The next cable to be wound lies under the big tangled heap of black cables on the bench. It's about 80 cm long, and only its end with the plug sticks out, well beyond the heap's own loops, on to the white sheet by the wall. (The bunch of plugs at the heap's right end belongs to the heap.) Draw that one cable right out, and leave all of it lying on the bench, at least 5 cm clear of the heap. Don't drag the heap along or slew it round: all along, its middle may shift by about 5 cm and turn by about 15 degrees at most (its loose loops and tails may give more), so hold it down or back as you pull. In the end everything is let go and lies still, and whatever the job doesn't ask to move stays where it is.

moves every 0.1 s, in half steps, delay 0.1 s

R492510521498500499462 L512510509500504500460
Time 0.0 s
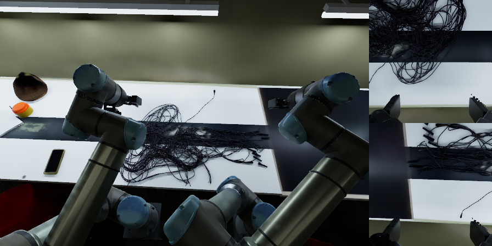C555 R594653373505585552400503505087 L436658383502588547400499507088

R485518539497500501462 L522518517497506501460
R472536577493500502464 L542536530495512502460
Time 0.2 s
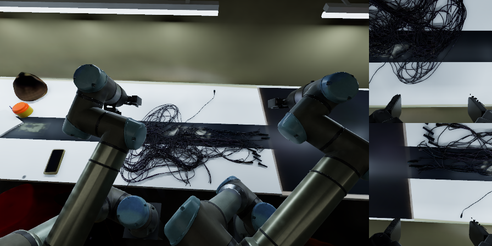C555 R593654376506586551400503505070 L437659384503588547400499508068

R467546594493500502480 L554544537492514504468
R455558622491500501494 L570558547492520504484
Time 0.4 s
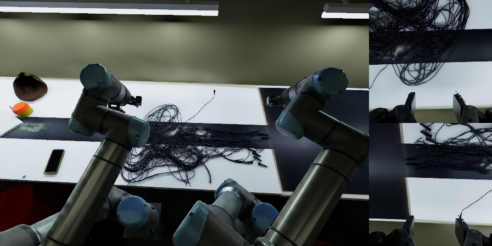C555 R590658384505587549400503505049 L442663387504589545401498512045

R454562630491500501500 L575564551492520504492
R449566639489500502500 L576570554492522504500
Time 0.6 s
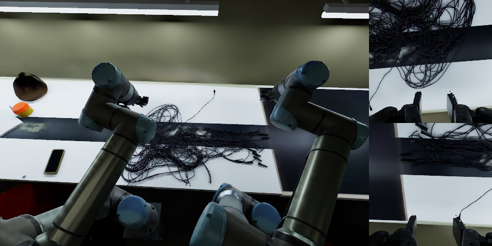C555 R586663395505588547400503505049 L448668392505590542402497519035

R451568638489502502500 L574570553492520504500
R452568636489502502500 L575572551492522504500
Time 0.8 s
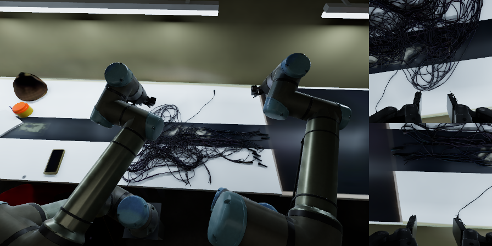C555 R582669408504590544400502505049 L455674397507592540403497525036

R452572636489502500500 L575572551492522504500
R452574636489500500500 L573574550490522503500
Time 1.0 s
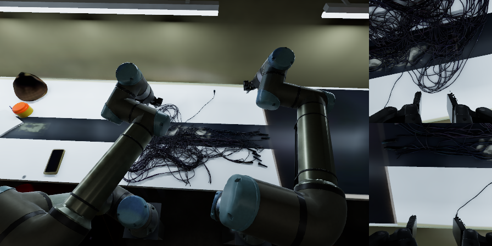C555 R577675420504591541400502506049 L462681401509592537405496532036

R452576636491500501500 L571576550490522503500
R453576632490500503500 L569576549492522504500
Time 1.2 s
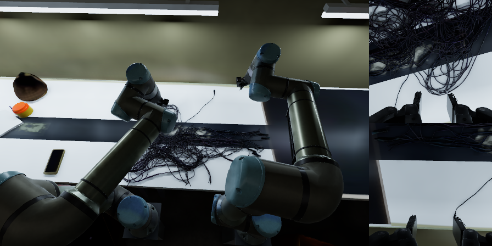C555 R573682432504592538400502506049 L468688406510594533408497538036

R453578632490500503500 L569576549492522504500
R454582630489500502500 L567578548492520504500
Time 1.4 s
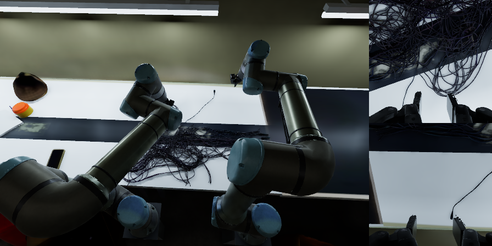C555 R569689444503594535400501506049 L474695410511595530410496544036

R456586631489500502500 L567580548492520504500
R457590627489500500500 L564584545492522504500
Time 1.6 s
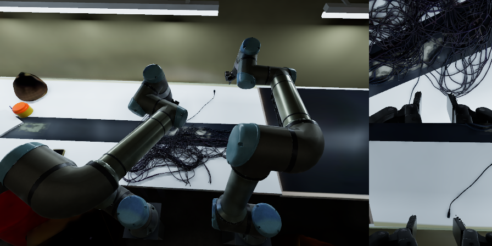C555 R565696455503595532400501506049 L480702414512596527413497550036

R458592625489502500500 L562586544492522504500
R459598621489502500500 L558590540490522503500
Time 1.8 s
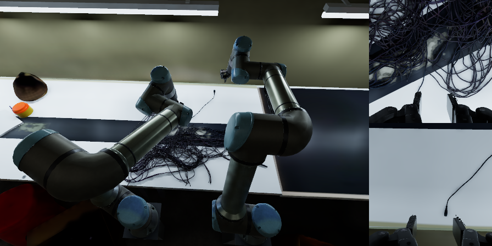C555 R561704467503596529400501506049 L485710418513596524417497556036

R462602620489502502500 L556592540492522504500
R465612613489500502500 L549596535492522504500
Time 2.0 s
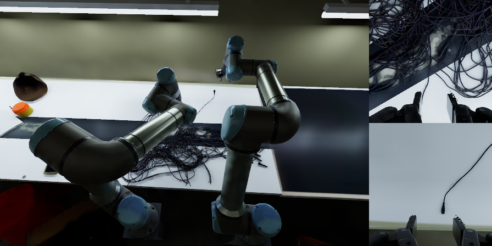C555 R558713478503597526400501506049 L490718422513597520421498561036

R469616608489500502500 L545600534492522504500
R476616589489500500500 L535594526492520504500
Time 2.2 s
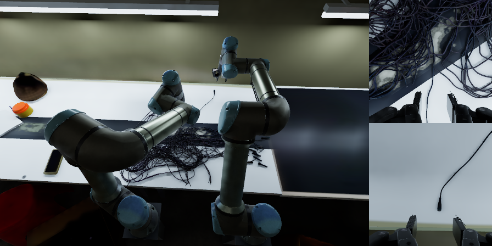C555 R555723488502597522400500506049 L494727425513598517425498567036

R481610574491500501500 L530586522492518504500
R489592547493500502500 L519566513495514502500
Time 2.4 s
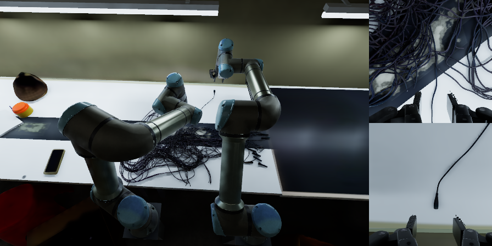C555 R553733495502598519400501506049 L497735427513598514429499571036

R495576532 L514554509496510500500
R498542512 L507528505
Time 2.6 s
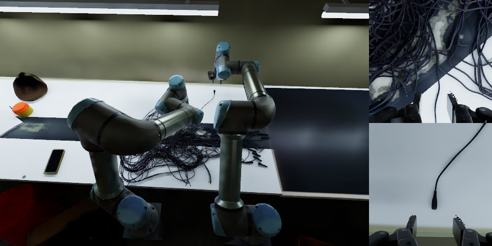C555 R552740498501598518400500506049 L498740428513598512432500573036

R500520506 L503514503
hold
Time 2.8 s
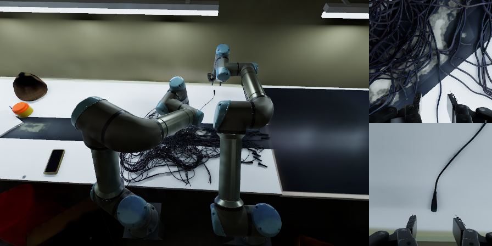C555 R552742499501598518400500506049 L499742428513599511433500574036

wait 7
R499522502496502500500 L504522506
R498544506494504500500 L506542513
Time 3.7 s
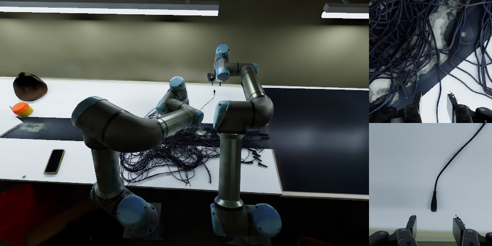C555 R552743499501598517400500507049 L499743428513598511433500574036

R497566508491504501500 L508566518
R495572507494504500500 L508570518
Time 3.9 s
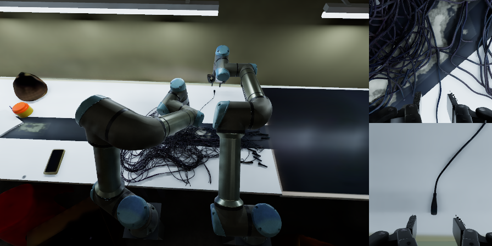C555 R552748500501599515400500508049 L500748430513598511433500574036

R498568506494502500500 L508566514
R499560504 L505556508
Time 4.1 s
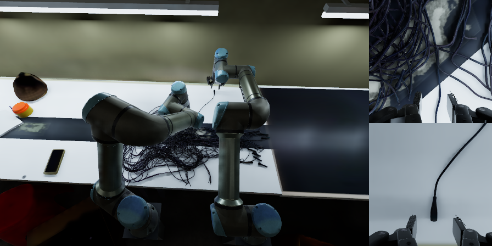C555 R552755500501599513400500509049 L500755431513598511433500574036

R499542502 L501542503
R500532500 L497538497
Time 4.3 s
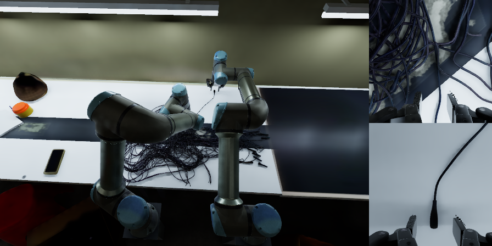C555 R552759501501599512400500509049 L501759432513598512433500574036

R499522497 L493524491
R499516497 L488516487
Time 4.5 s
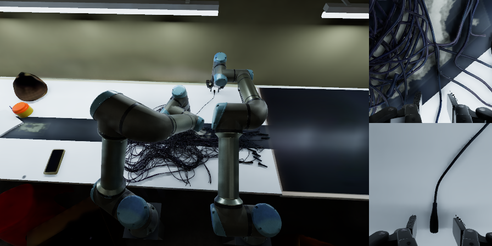C555 R552761501501599512400500509049 L500761432513598512433500574036

R499510497500502500460 L486506486
R500508500500502500460 L486502486
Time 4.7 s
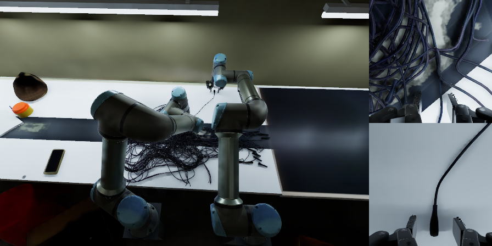C555 R552762500501599512400500509048 L499762430513598511433500574036

R500506500500500500460 L490500492
R500504500500498500468 L495500496
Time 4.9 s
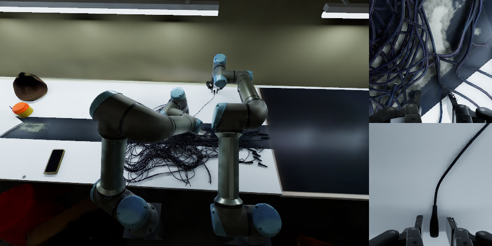C555 R552763500501599512401500510017 L498762430513598511433500574036

R500500500500500500482
R500500500500500500488
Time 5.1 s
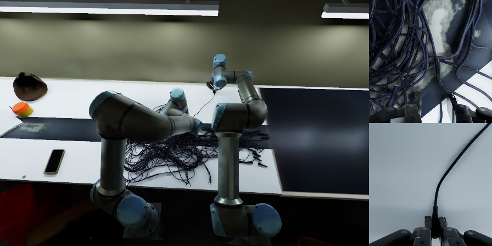C555 R552763501501599512400500510011 L498762430513598511433501574036

R500500500500500500488
R500500500500500500488
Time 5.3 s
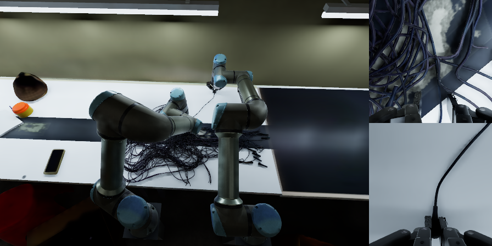C555 R552763500501599512400500510011 L498762430513598511433501574036

hold
hold
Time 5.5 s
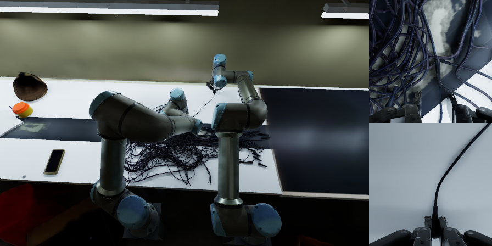C555 R552763500501599512401500510011 L498762430513598511433500574036

hold
hold
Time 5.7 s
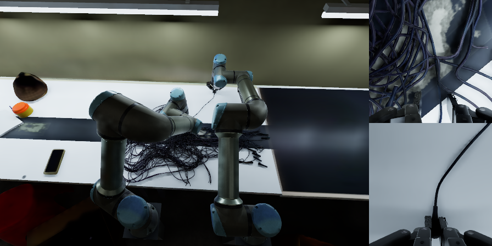C555 R552763500501599512401500510011 L498762430513598511433500574036

R503482499500504500490
R504464500502510501490
R518432498506520502490
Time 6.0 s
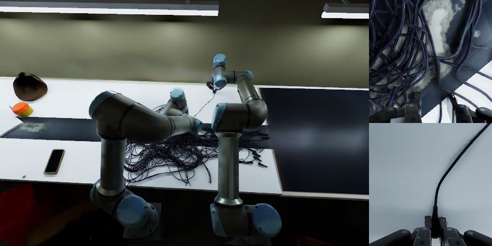C555 R552761500501599512401500512011 L498762430513598511433500574036

R532412499508526503490
R551410495509528503490
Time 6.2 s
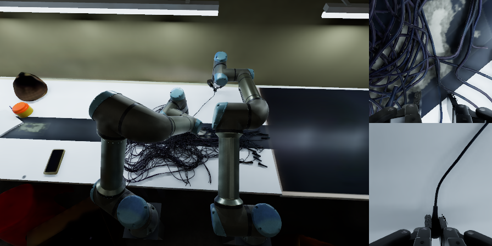C555 R554754500501599514402498520011 L498762430513598511433500574036

R562414495509528503490
R564432494508524503490
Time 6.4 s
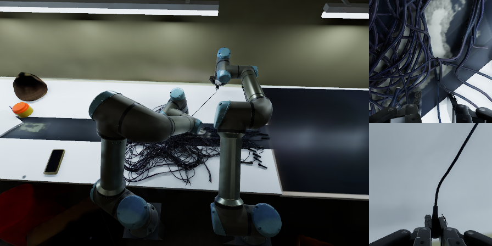C555 R559747499501599516404497528011 L498762430513598511433500574036

R557444496506522502490
R535470498504512501490
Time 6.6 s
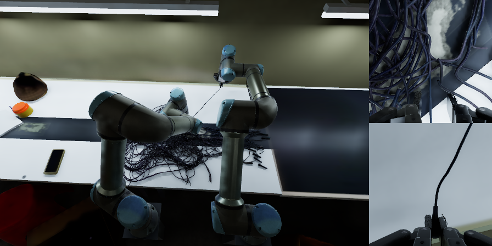C555 R564742499502598518406496534011 L498762430513598511433500574036

R517484500502506501490
R504494501
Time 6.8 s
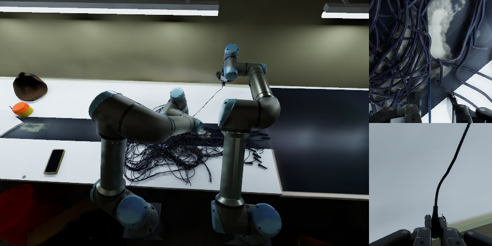C555 R566741499502598518407495536011 L498762430513598511433500574036

R502494501
hold
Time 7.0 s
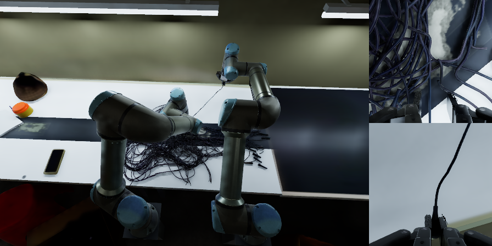C555 R566740499502598518407495536011 L498762430513598511433500574036

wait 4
R515494499502504501490
R529492498502506501490
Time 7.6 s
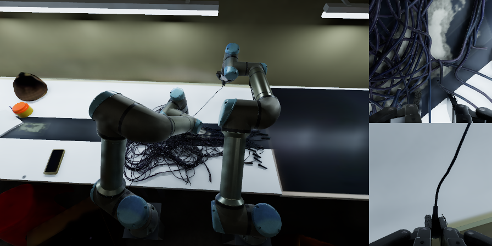C555 R566740499502598518407495537011 L498762430513598511433500574036

R553486496504512501490
R566484495504514501490
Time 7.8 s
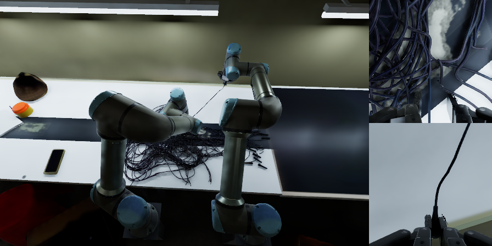C555 R570739498502598519408494539011 L498762430513598511433500574036

R590478493506518502490
R601476493508520503490
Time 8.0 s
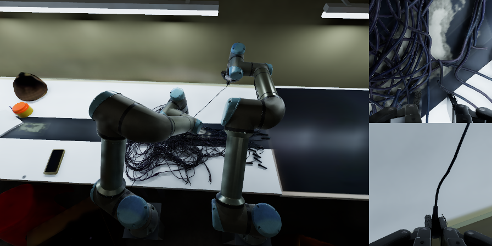C555 R577738498503598520410493544011 L498762430513598511433500574036

R616472492508524503490
R623470490509526503490
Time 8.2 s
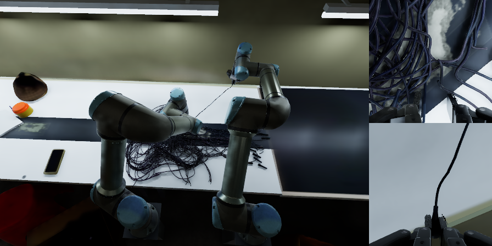C555 R587736497503597522414491550011 L498762430513598512433500574036

R629466490508526503490
R629466490510524502490
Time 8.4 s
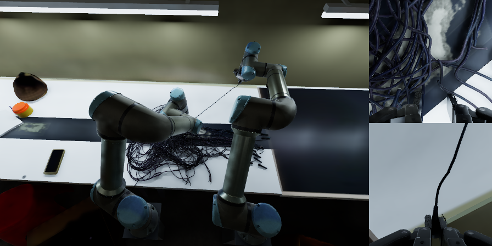C555 R599733496504597524418489557011 L498762430513598512433500574036

R628462494508524501490
R628456494510522502490
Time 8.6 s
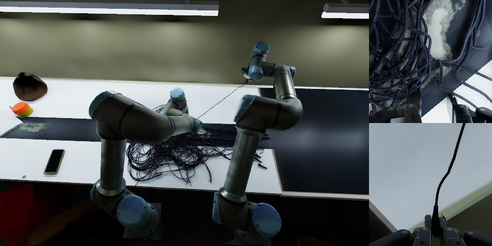C555 R610730495505596527423487562011 L498762430513598512433500574036

R624450495508522501490
R622446492508520501490
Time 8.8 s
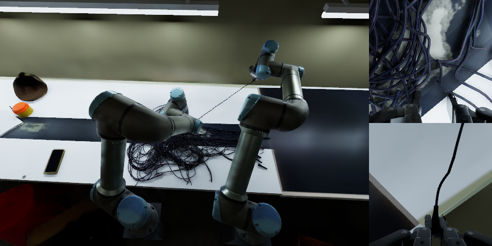C555 R621727495506596528427485567011 L498762430513598512433500574036

R619434495511518498490
R617428494514516497490 L497502497
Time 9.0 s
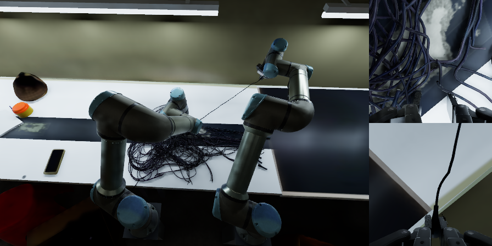C555 R631722494508595530431483571011 L498762430514598512433500574036

R610414498522512493490 L497502497
R601406499527510491490 L497502497
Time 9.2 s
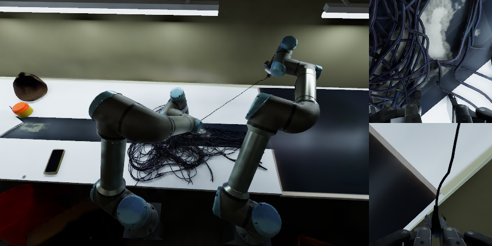C555 R641715494511593535434481573011 L498762430514598512433500574036

R587394500535508487490 L497502497
R577388499536506483490 L497502497
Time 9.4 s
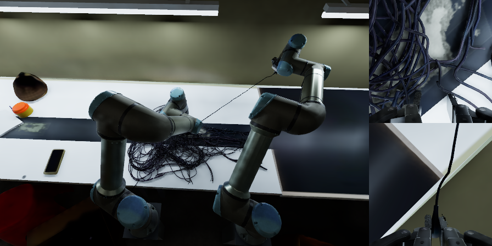C555 R650706494515589543435476572011 L498762430514598512433500574036

R561378501540502483490 L499502497
R552372502542500479490 L499502497
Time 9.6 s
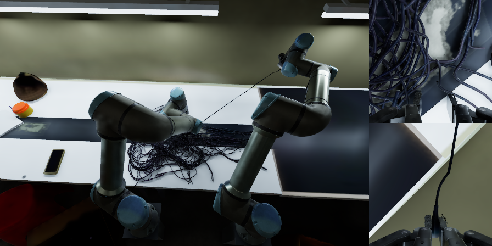C555 R656696494521582554434471570011 L498762430513598512433500574036

R535370502542498479490
R530366500541498477490
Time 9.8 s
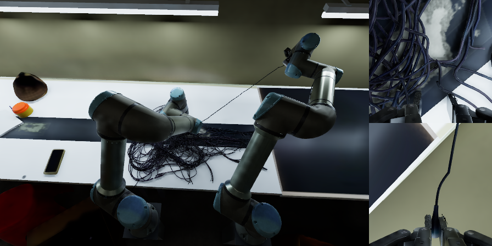C555 R659684494525572564432466565011 L498762430513598512433500574036

R516366502538496478490
R509366503536496477490
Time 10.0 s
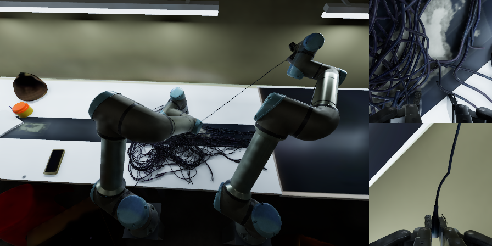C555 R661672494529562573429463560011 L498762430513598512433500574036

R501378503531496480490
R500388500526496482490
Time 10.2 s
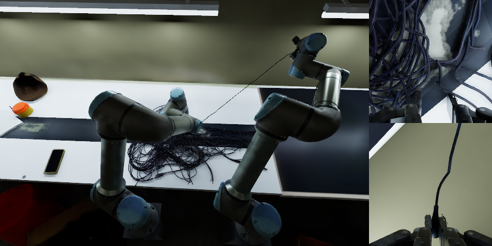C555 R662660495533552579426462555011 L498762430513598512433500574036

R496418500518496487490
R495434502512496490490
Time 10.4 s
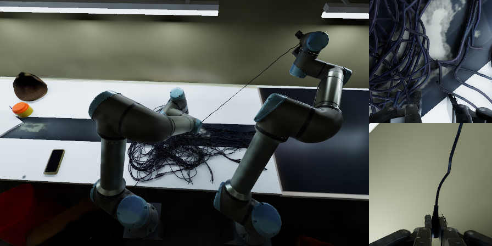C555 R661653495533546582423462552011 L498762430513598512433500574036

R497460501507498494490
R498478499
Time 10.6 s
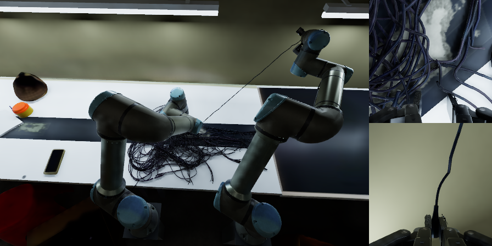C555 R661648495534543584422463550011 L498762430513598512433500574036

R498494499
hold
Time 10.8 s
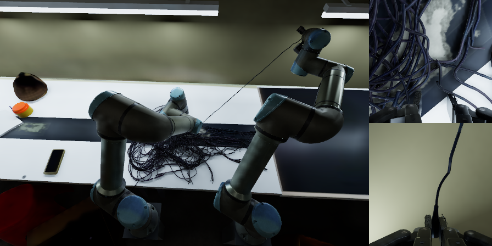C555 R661648495534542584422463550011 L498762430513598512433500574036

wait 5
R518496509503502499490
R539494516505504498490
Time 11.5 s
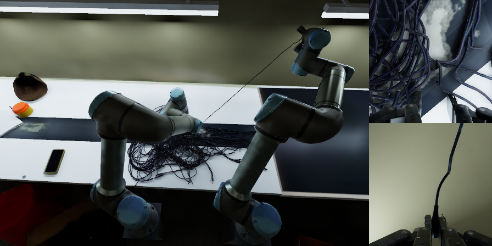C555 R661647495534542584422463550011 L498762430513598512433500574036

R563490525508506496490
R575492528510506495490
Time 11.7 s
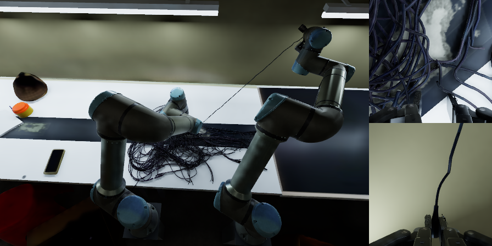C555 R666646497536540584422463551011 L498762430513598512433500574036

R567494527510506497490
R555502525507504498490
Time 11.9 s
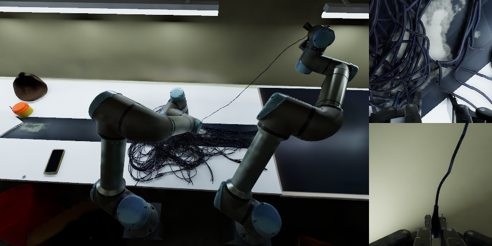C555 R673644500538536585422462551011 L498762429513598511433500574036

R531504514
R517508506
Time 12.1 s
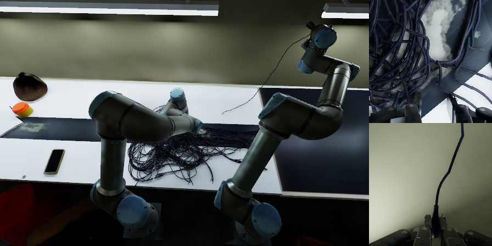C555 R677643501539534585423462551011 L498762429513598511433500574036

R501510503
R499508502
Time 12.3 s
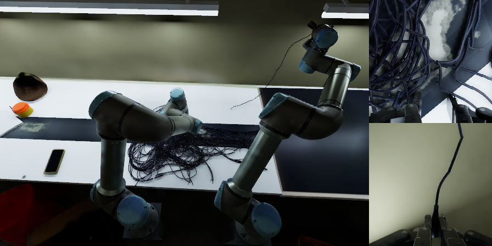C555 R677644501539534585423462551011 L498762429513598511433500574036

R499508502
R499510502
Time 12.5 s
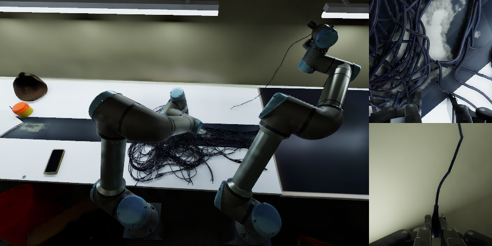C555 R677644501539534585423462551011 L498762429513598511433500574036

R499508502
R499506502
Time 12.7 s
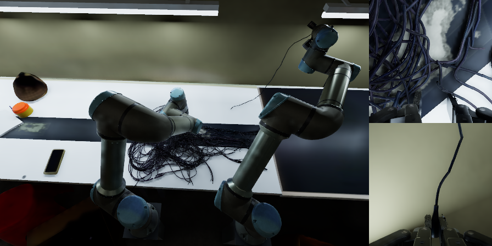C555 R677644501539535585423462551011 L498762429513598511433500574036

hold
hold
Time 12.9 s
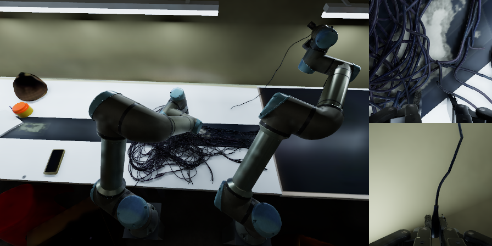C555 R677645501539535585423462551011 L498762429513598511433500574036

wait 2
R481504499499498497490 L505486504
R463508501498494495490 L508470507
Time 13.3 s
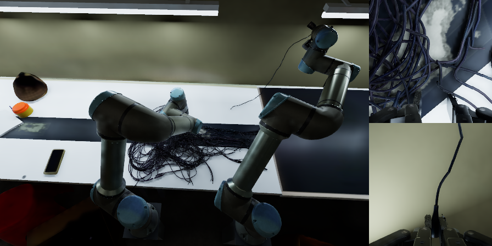C555 R676645502539535585423462551011 L498762429513599511433500574036

R429514501497490490490 L509440510
R412514502496486488490 L507422509
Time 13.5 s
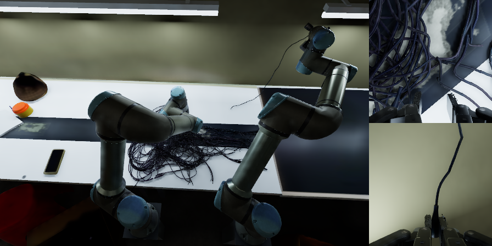C555 R671647502537535586421464549011 L499758430513599511433501574036

R380526502493482485490 L491406495
R367532502491478484490 L475402480
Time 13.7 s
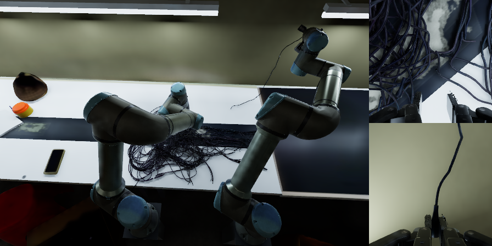C555 R662649502534535587417469546011 L499750430513599511433501574036

R354540502491476484490 L450410462
R359544501489476483490 L437426451
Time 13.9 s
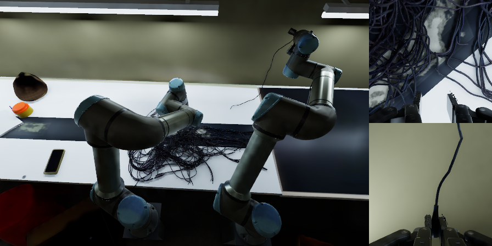C555 R648653503529536588412474540011 L496741428513598511433500574036

R359550501489476483490 L424446440
R359552501487476482490 L421458437
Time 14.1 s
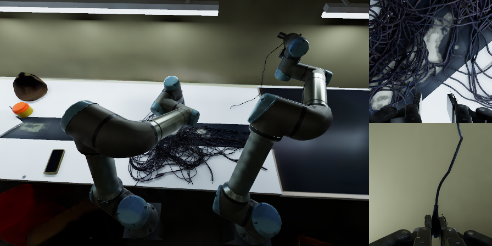C555 R636658503525538589408480534011 L489736422513598511433500574036

R361556500487474482490 L424472440
R363558501485474482490 L431480445
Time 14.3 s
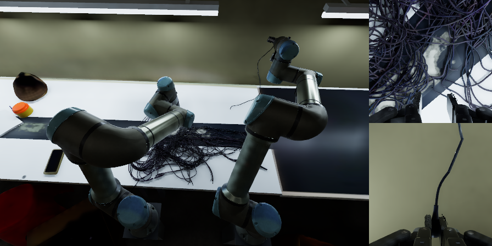C555 R623663503520541589405486527011 L482733417513598511433500574036

R366564499485474484490 L446490456
R366566499483474483490 L455494466
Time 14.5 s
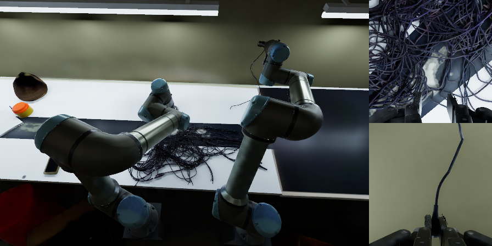C555 R611669503515544588402493520011 L477732412513598511433500574036

R368570498482474485490 L477498483
R370572499480474484490 L489498494
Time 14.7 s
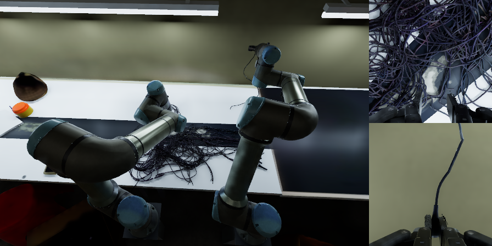C555 R599676503510549587401499512011 L474732410513598512433500574036

R371576497480474484490 L498500499
R373582498477472483490
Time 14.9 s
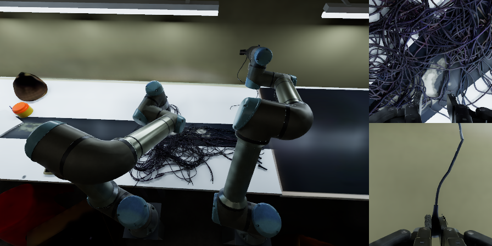C555 R587682503505554584400504504011 L474732410513598512433500574036

R373584498477472483490
R375584498477472483490
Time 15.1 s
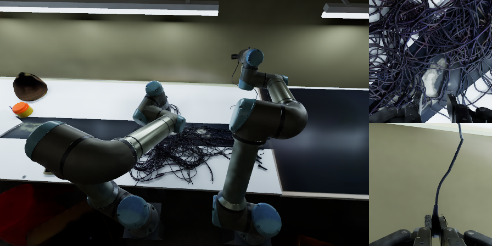C555 R576690503501560580401509494011 L474732410513598511433500574036

R375584498477472483490
R377586497475470482490
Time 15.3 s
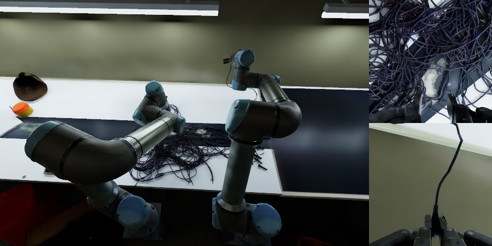C555 R564698503497565576402513485011 L474732410513598511433500574036

R379588498472470483490
R379588498474470484490
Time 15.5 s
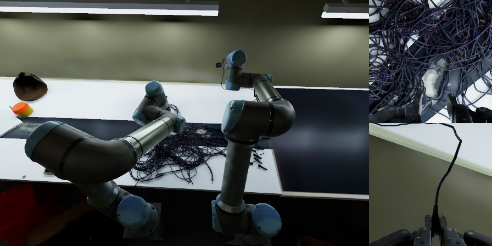C555 R553706502494572569405517474011 L474732410513598511433500574036

R379590498474470484490
R379590498475468482490
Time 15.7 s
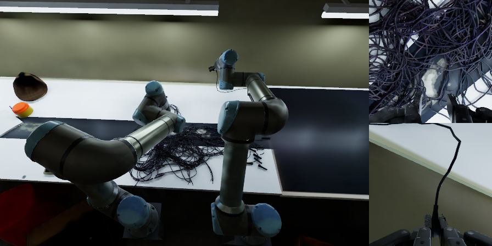C555 R542714502491578562409518464011 L474732410513598511433500574036

R382592497475468482490
R382592497475468482490
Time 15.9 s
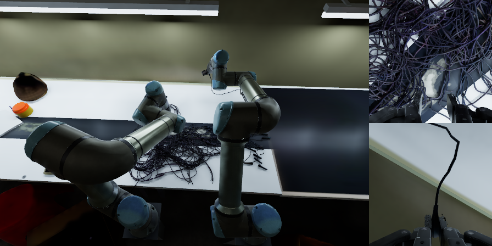C555 R531722502490583555414520453011 L474732410513598511433500574036

R382592495476468485490
R382592497478466483490
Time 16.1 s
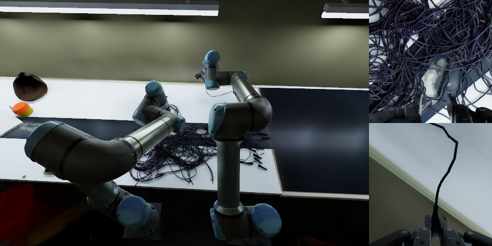C555 R520730502489588547420520443011 L474732410513598511433500574036

R382592497480466484490
R382592497482466485490
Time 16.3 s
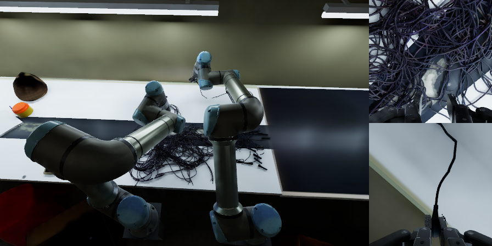C555 R510738501489591540428520434011 L474732410513598511433500574036

R391584496487470489490
R399578497491472490490
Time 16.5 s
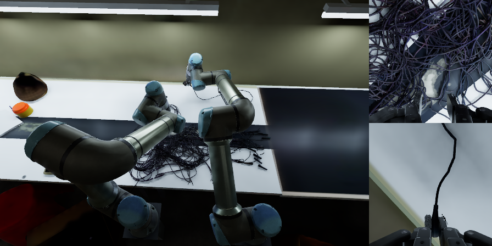C555 R499746501488593534436519426011 L474732410513598511433500574036

R415564498495476492490
R426556498496478494490
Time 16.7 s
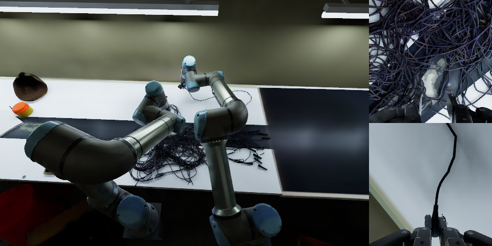C555 R491753501488594531442519421011 L474732410513598511433500574036

R448540498500486496490
R458528497499490497490
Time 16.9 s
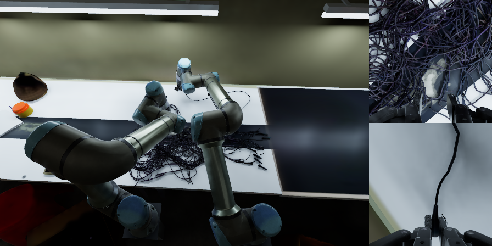C555 R485757500488595530447519417011 L474732410513598511433500574036

R478512501
R491506501
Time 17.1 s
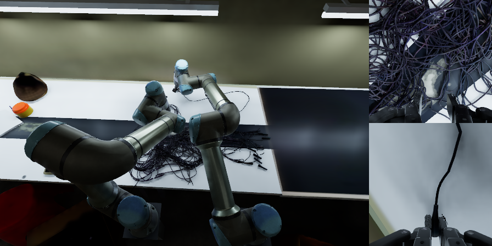C555 R483758500488595530449520416011 L474732410513598511433500574036

hold
hold
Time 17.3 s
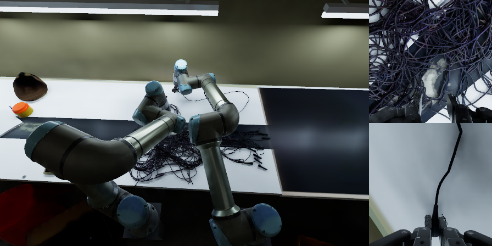C555 R483758500488595530449519416011 L474732410513598511433500574036

hold
R500500500502498501524
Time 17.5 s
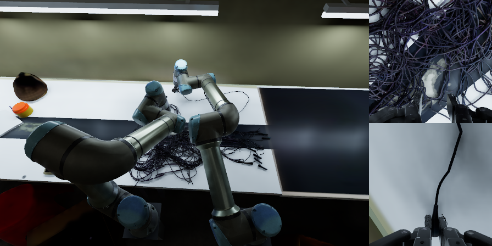C555 R483758500488595530449520416011 L474732410513598511433500574036

R500500500502498501524
R502496501500500500524
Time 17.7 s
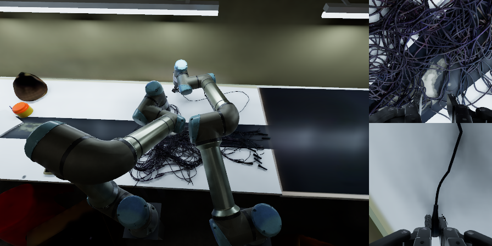C555 R482759500487595530449520416021 L474732410513598511433500574036

R501486503500502500514
R503462497
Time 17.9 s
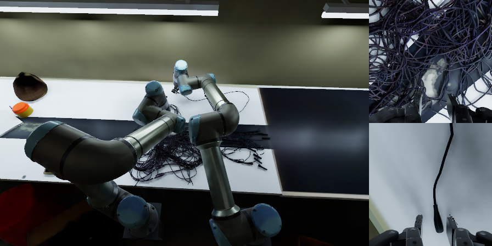C555 R482758500488595530449520416035 L474732410513598511433500574036

R505444491
R513398471
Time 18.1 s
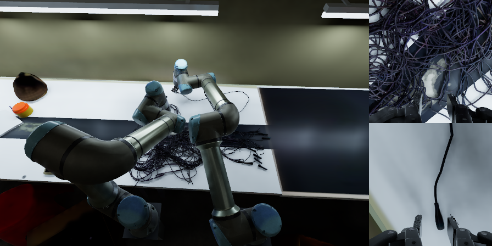C555 R483754500488595530449519416035 L474732410513598511433500574036

R521376454
R525382445
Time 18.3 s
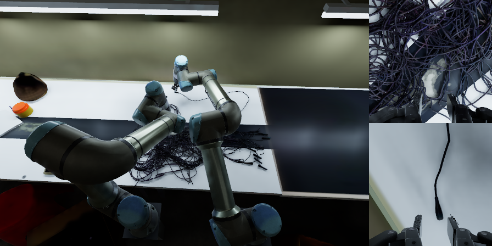C555 R484744496488595530449519416035 L474732410513598511433500574036

R522408453
R512454473
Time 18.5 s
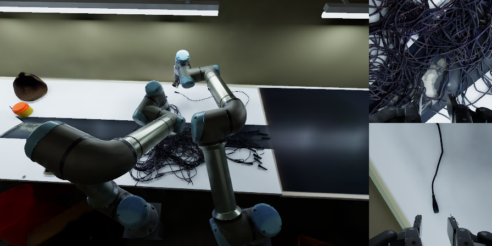C555 R486735491488595530449520416035 L474732410513598511433500574036

R506478489
hold
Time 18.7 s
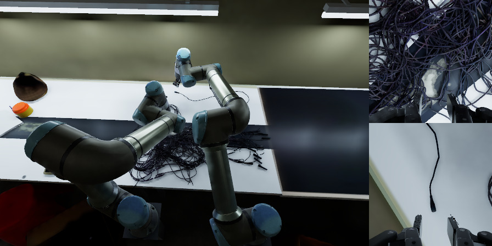C555 R487732490488595530449520416035 L474732410513598511433500574036

hold
hold
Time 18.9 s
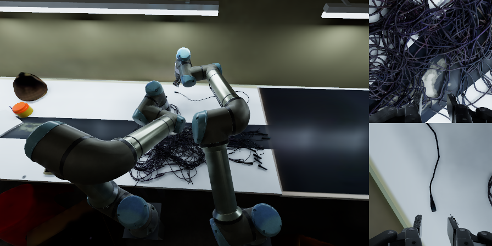C555 R487732490488595530449520416035 L474732410513598511433500574036

hold
hold
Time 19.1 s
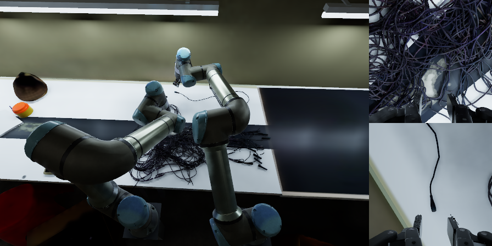C555 R487732490488595530449520416035 L474732410513598511433500574036

hold
hold
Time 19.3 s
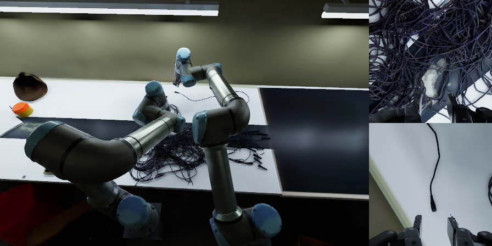C555 R487732490488595530449520416035 L474732410513598511433500574036

hold
hold
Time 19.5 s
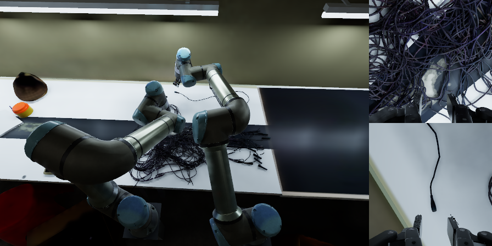C555 R487732490488595530449520416035 L474732410513598511433500574036

hold
hold
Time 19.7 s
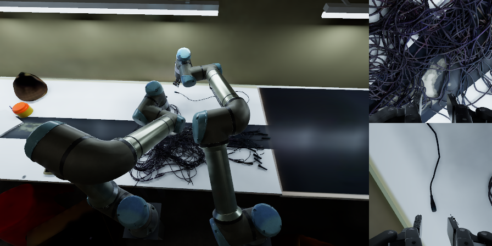C555 R487732490488595530449520416035 L474732410513598511433500574036

hold
hold
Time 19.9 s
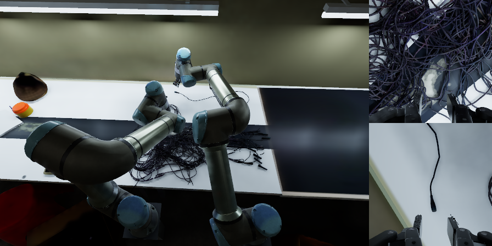C555 R487732490488595530449520416035 L474732410513598511433500574036

done
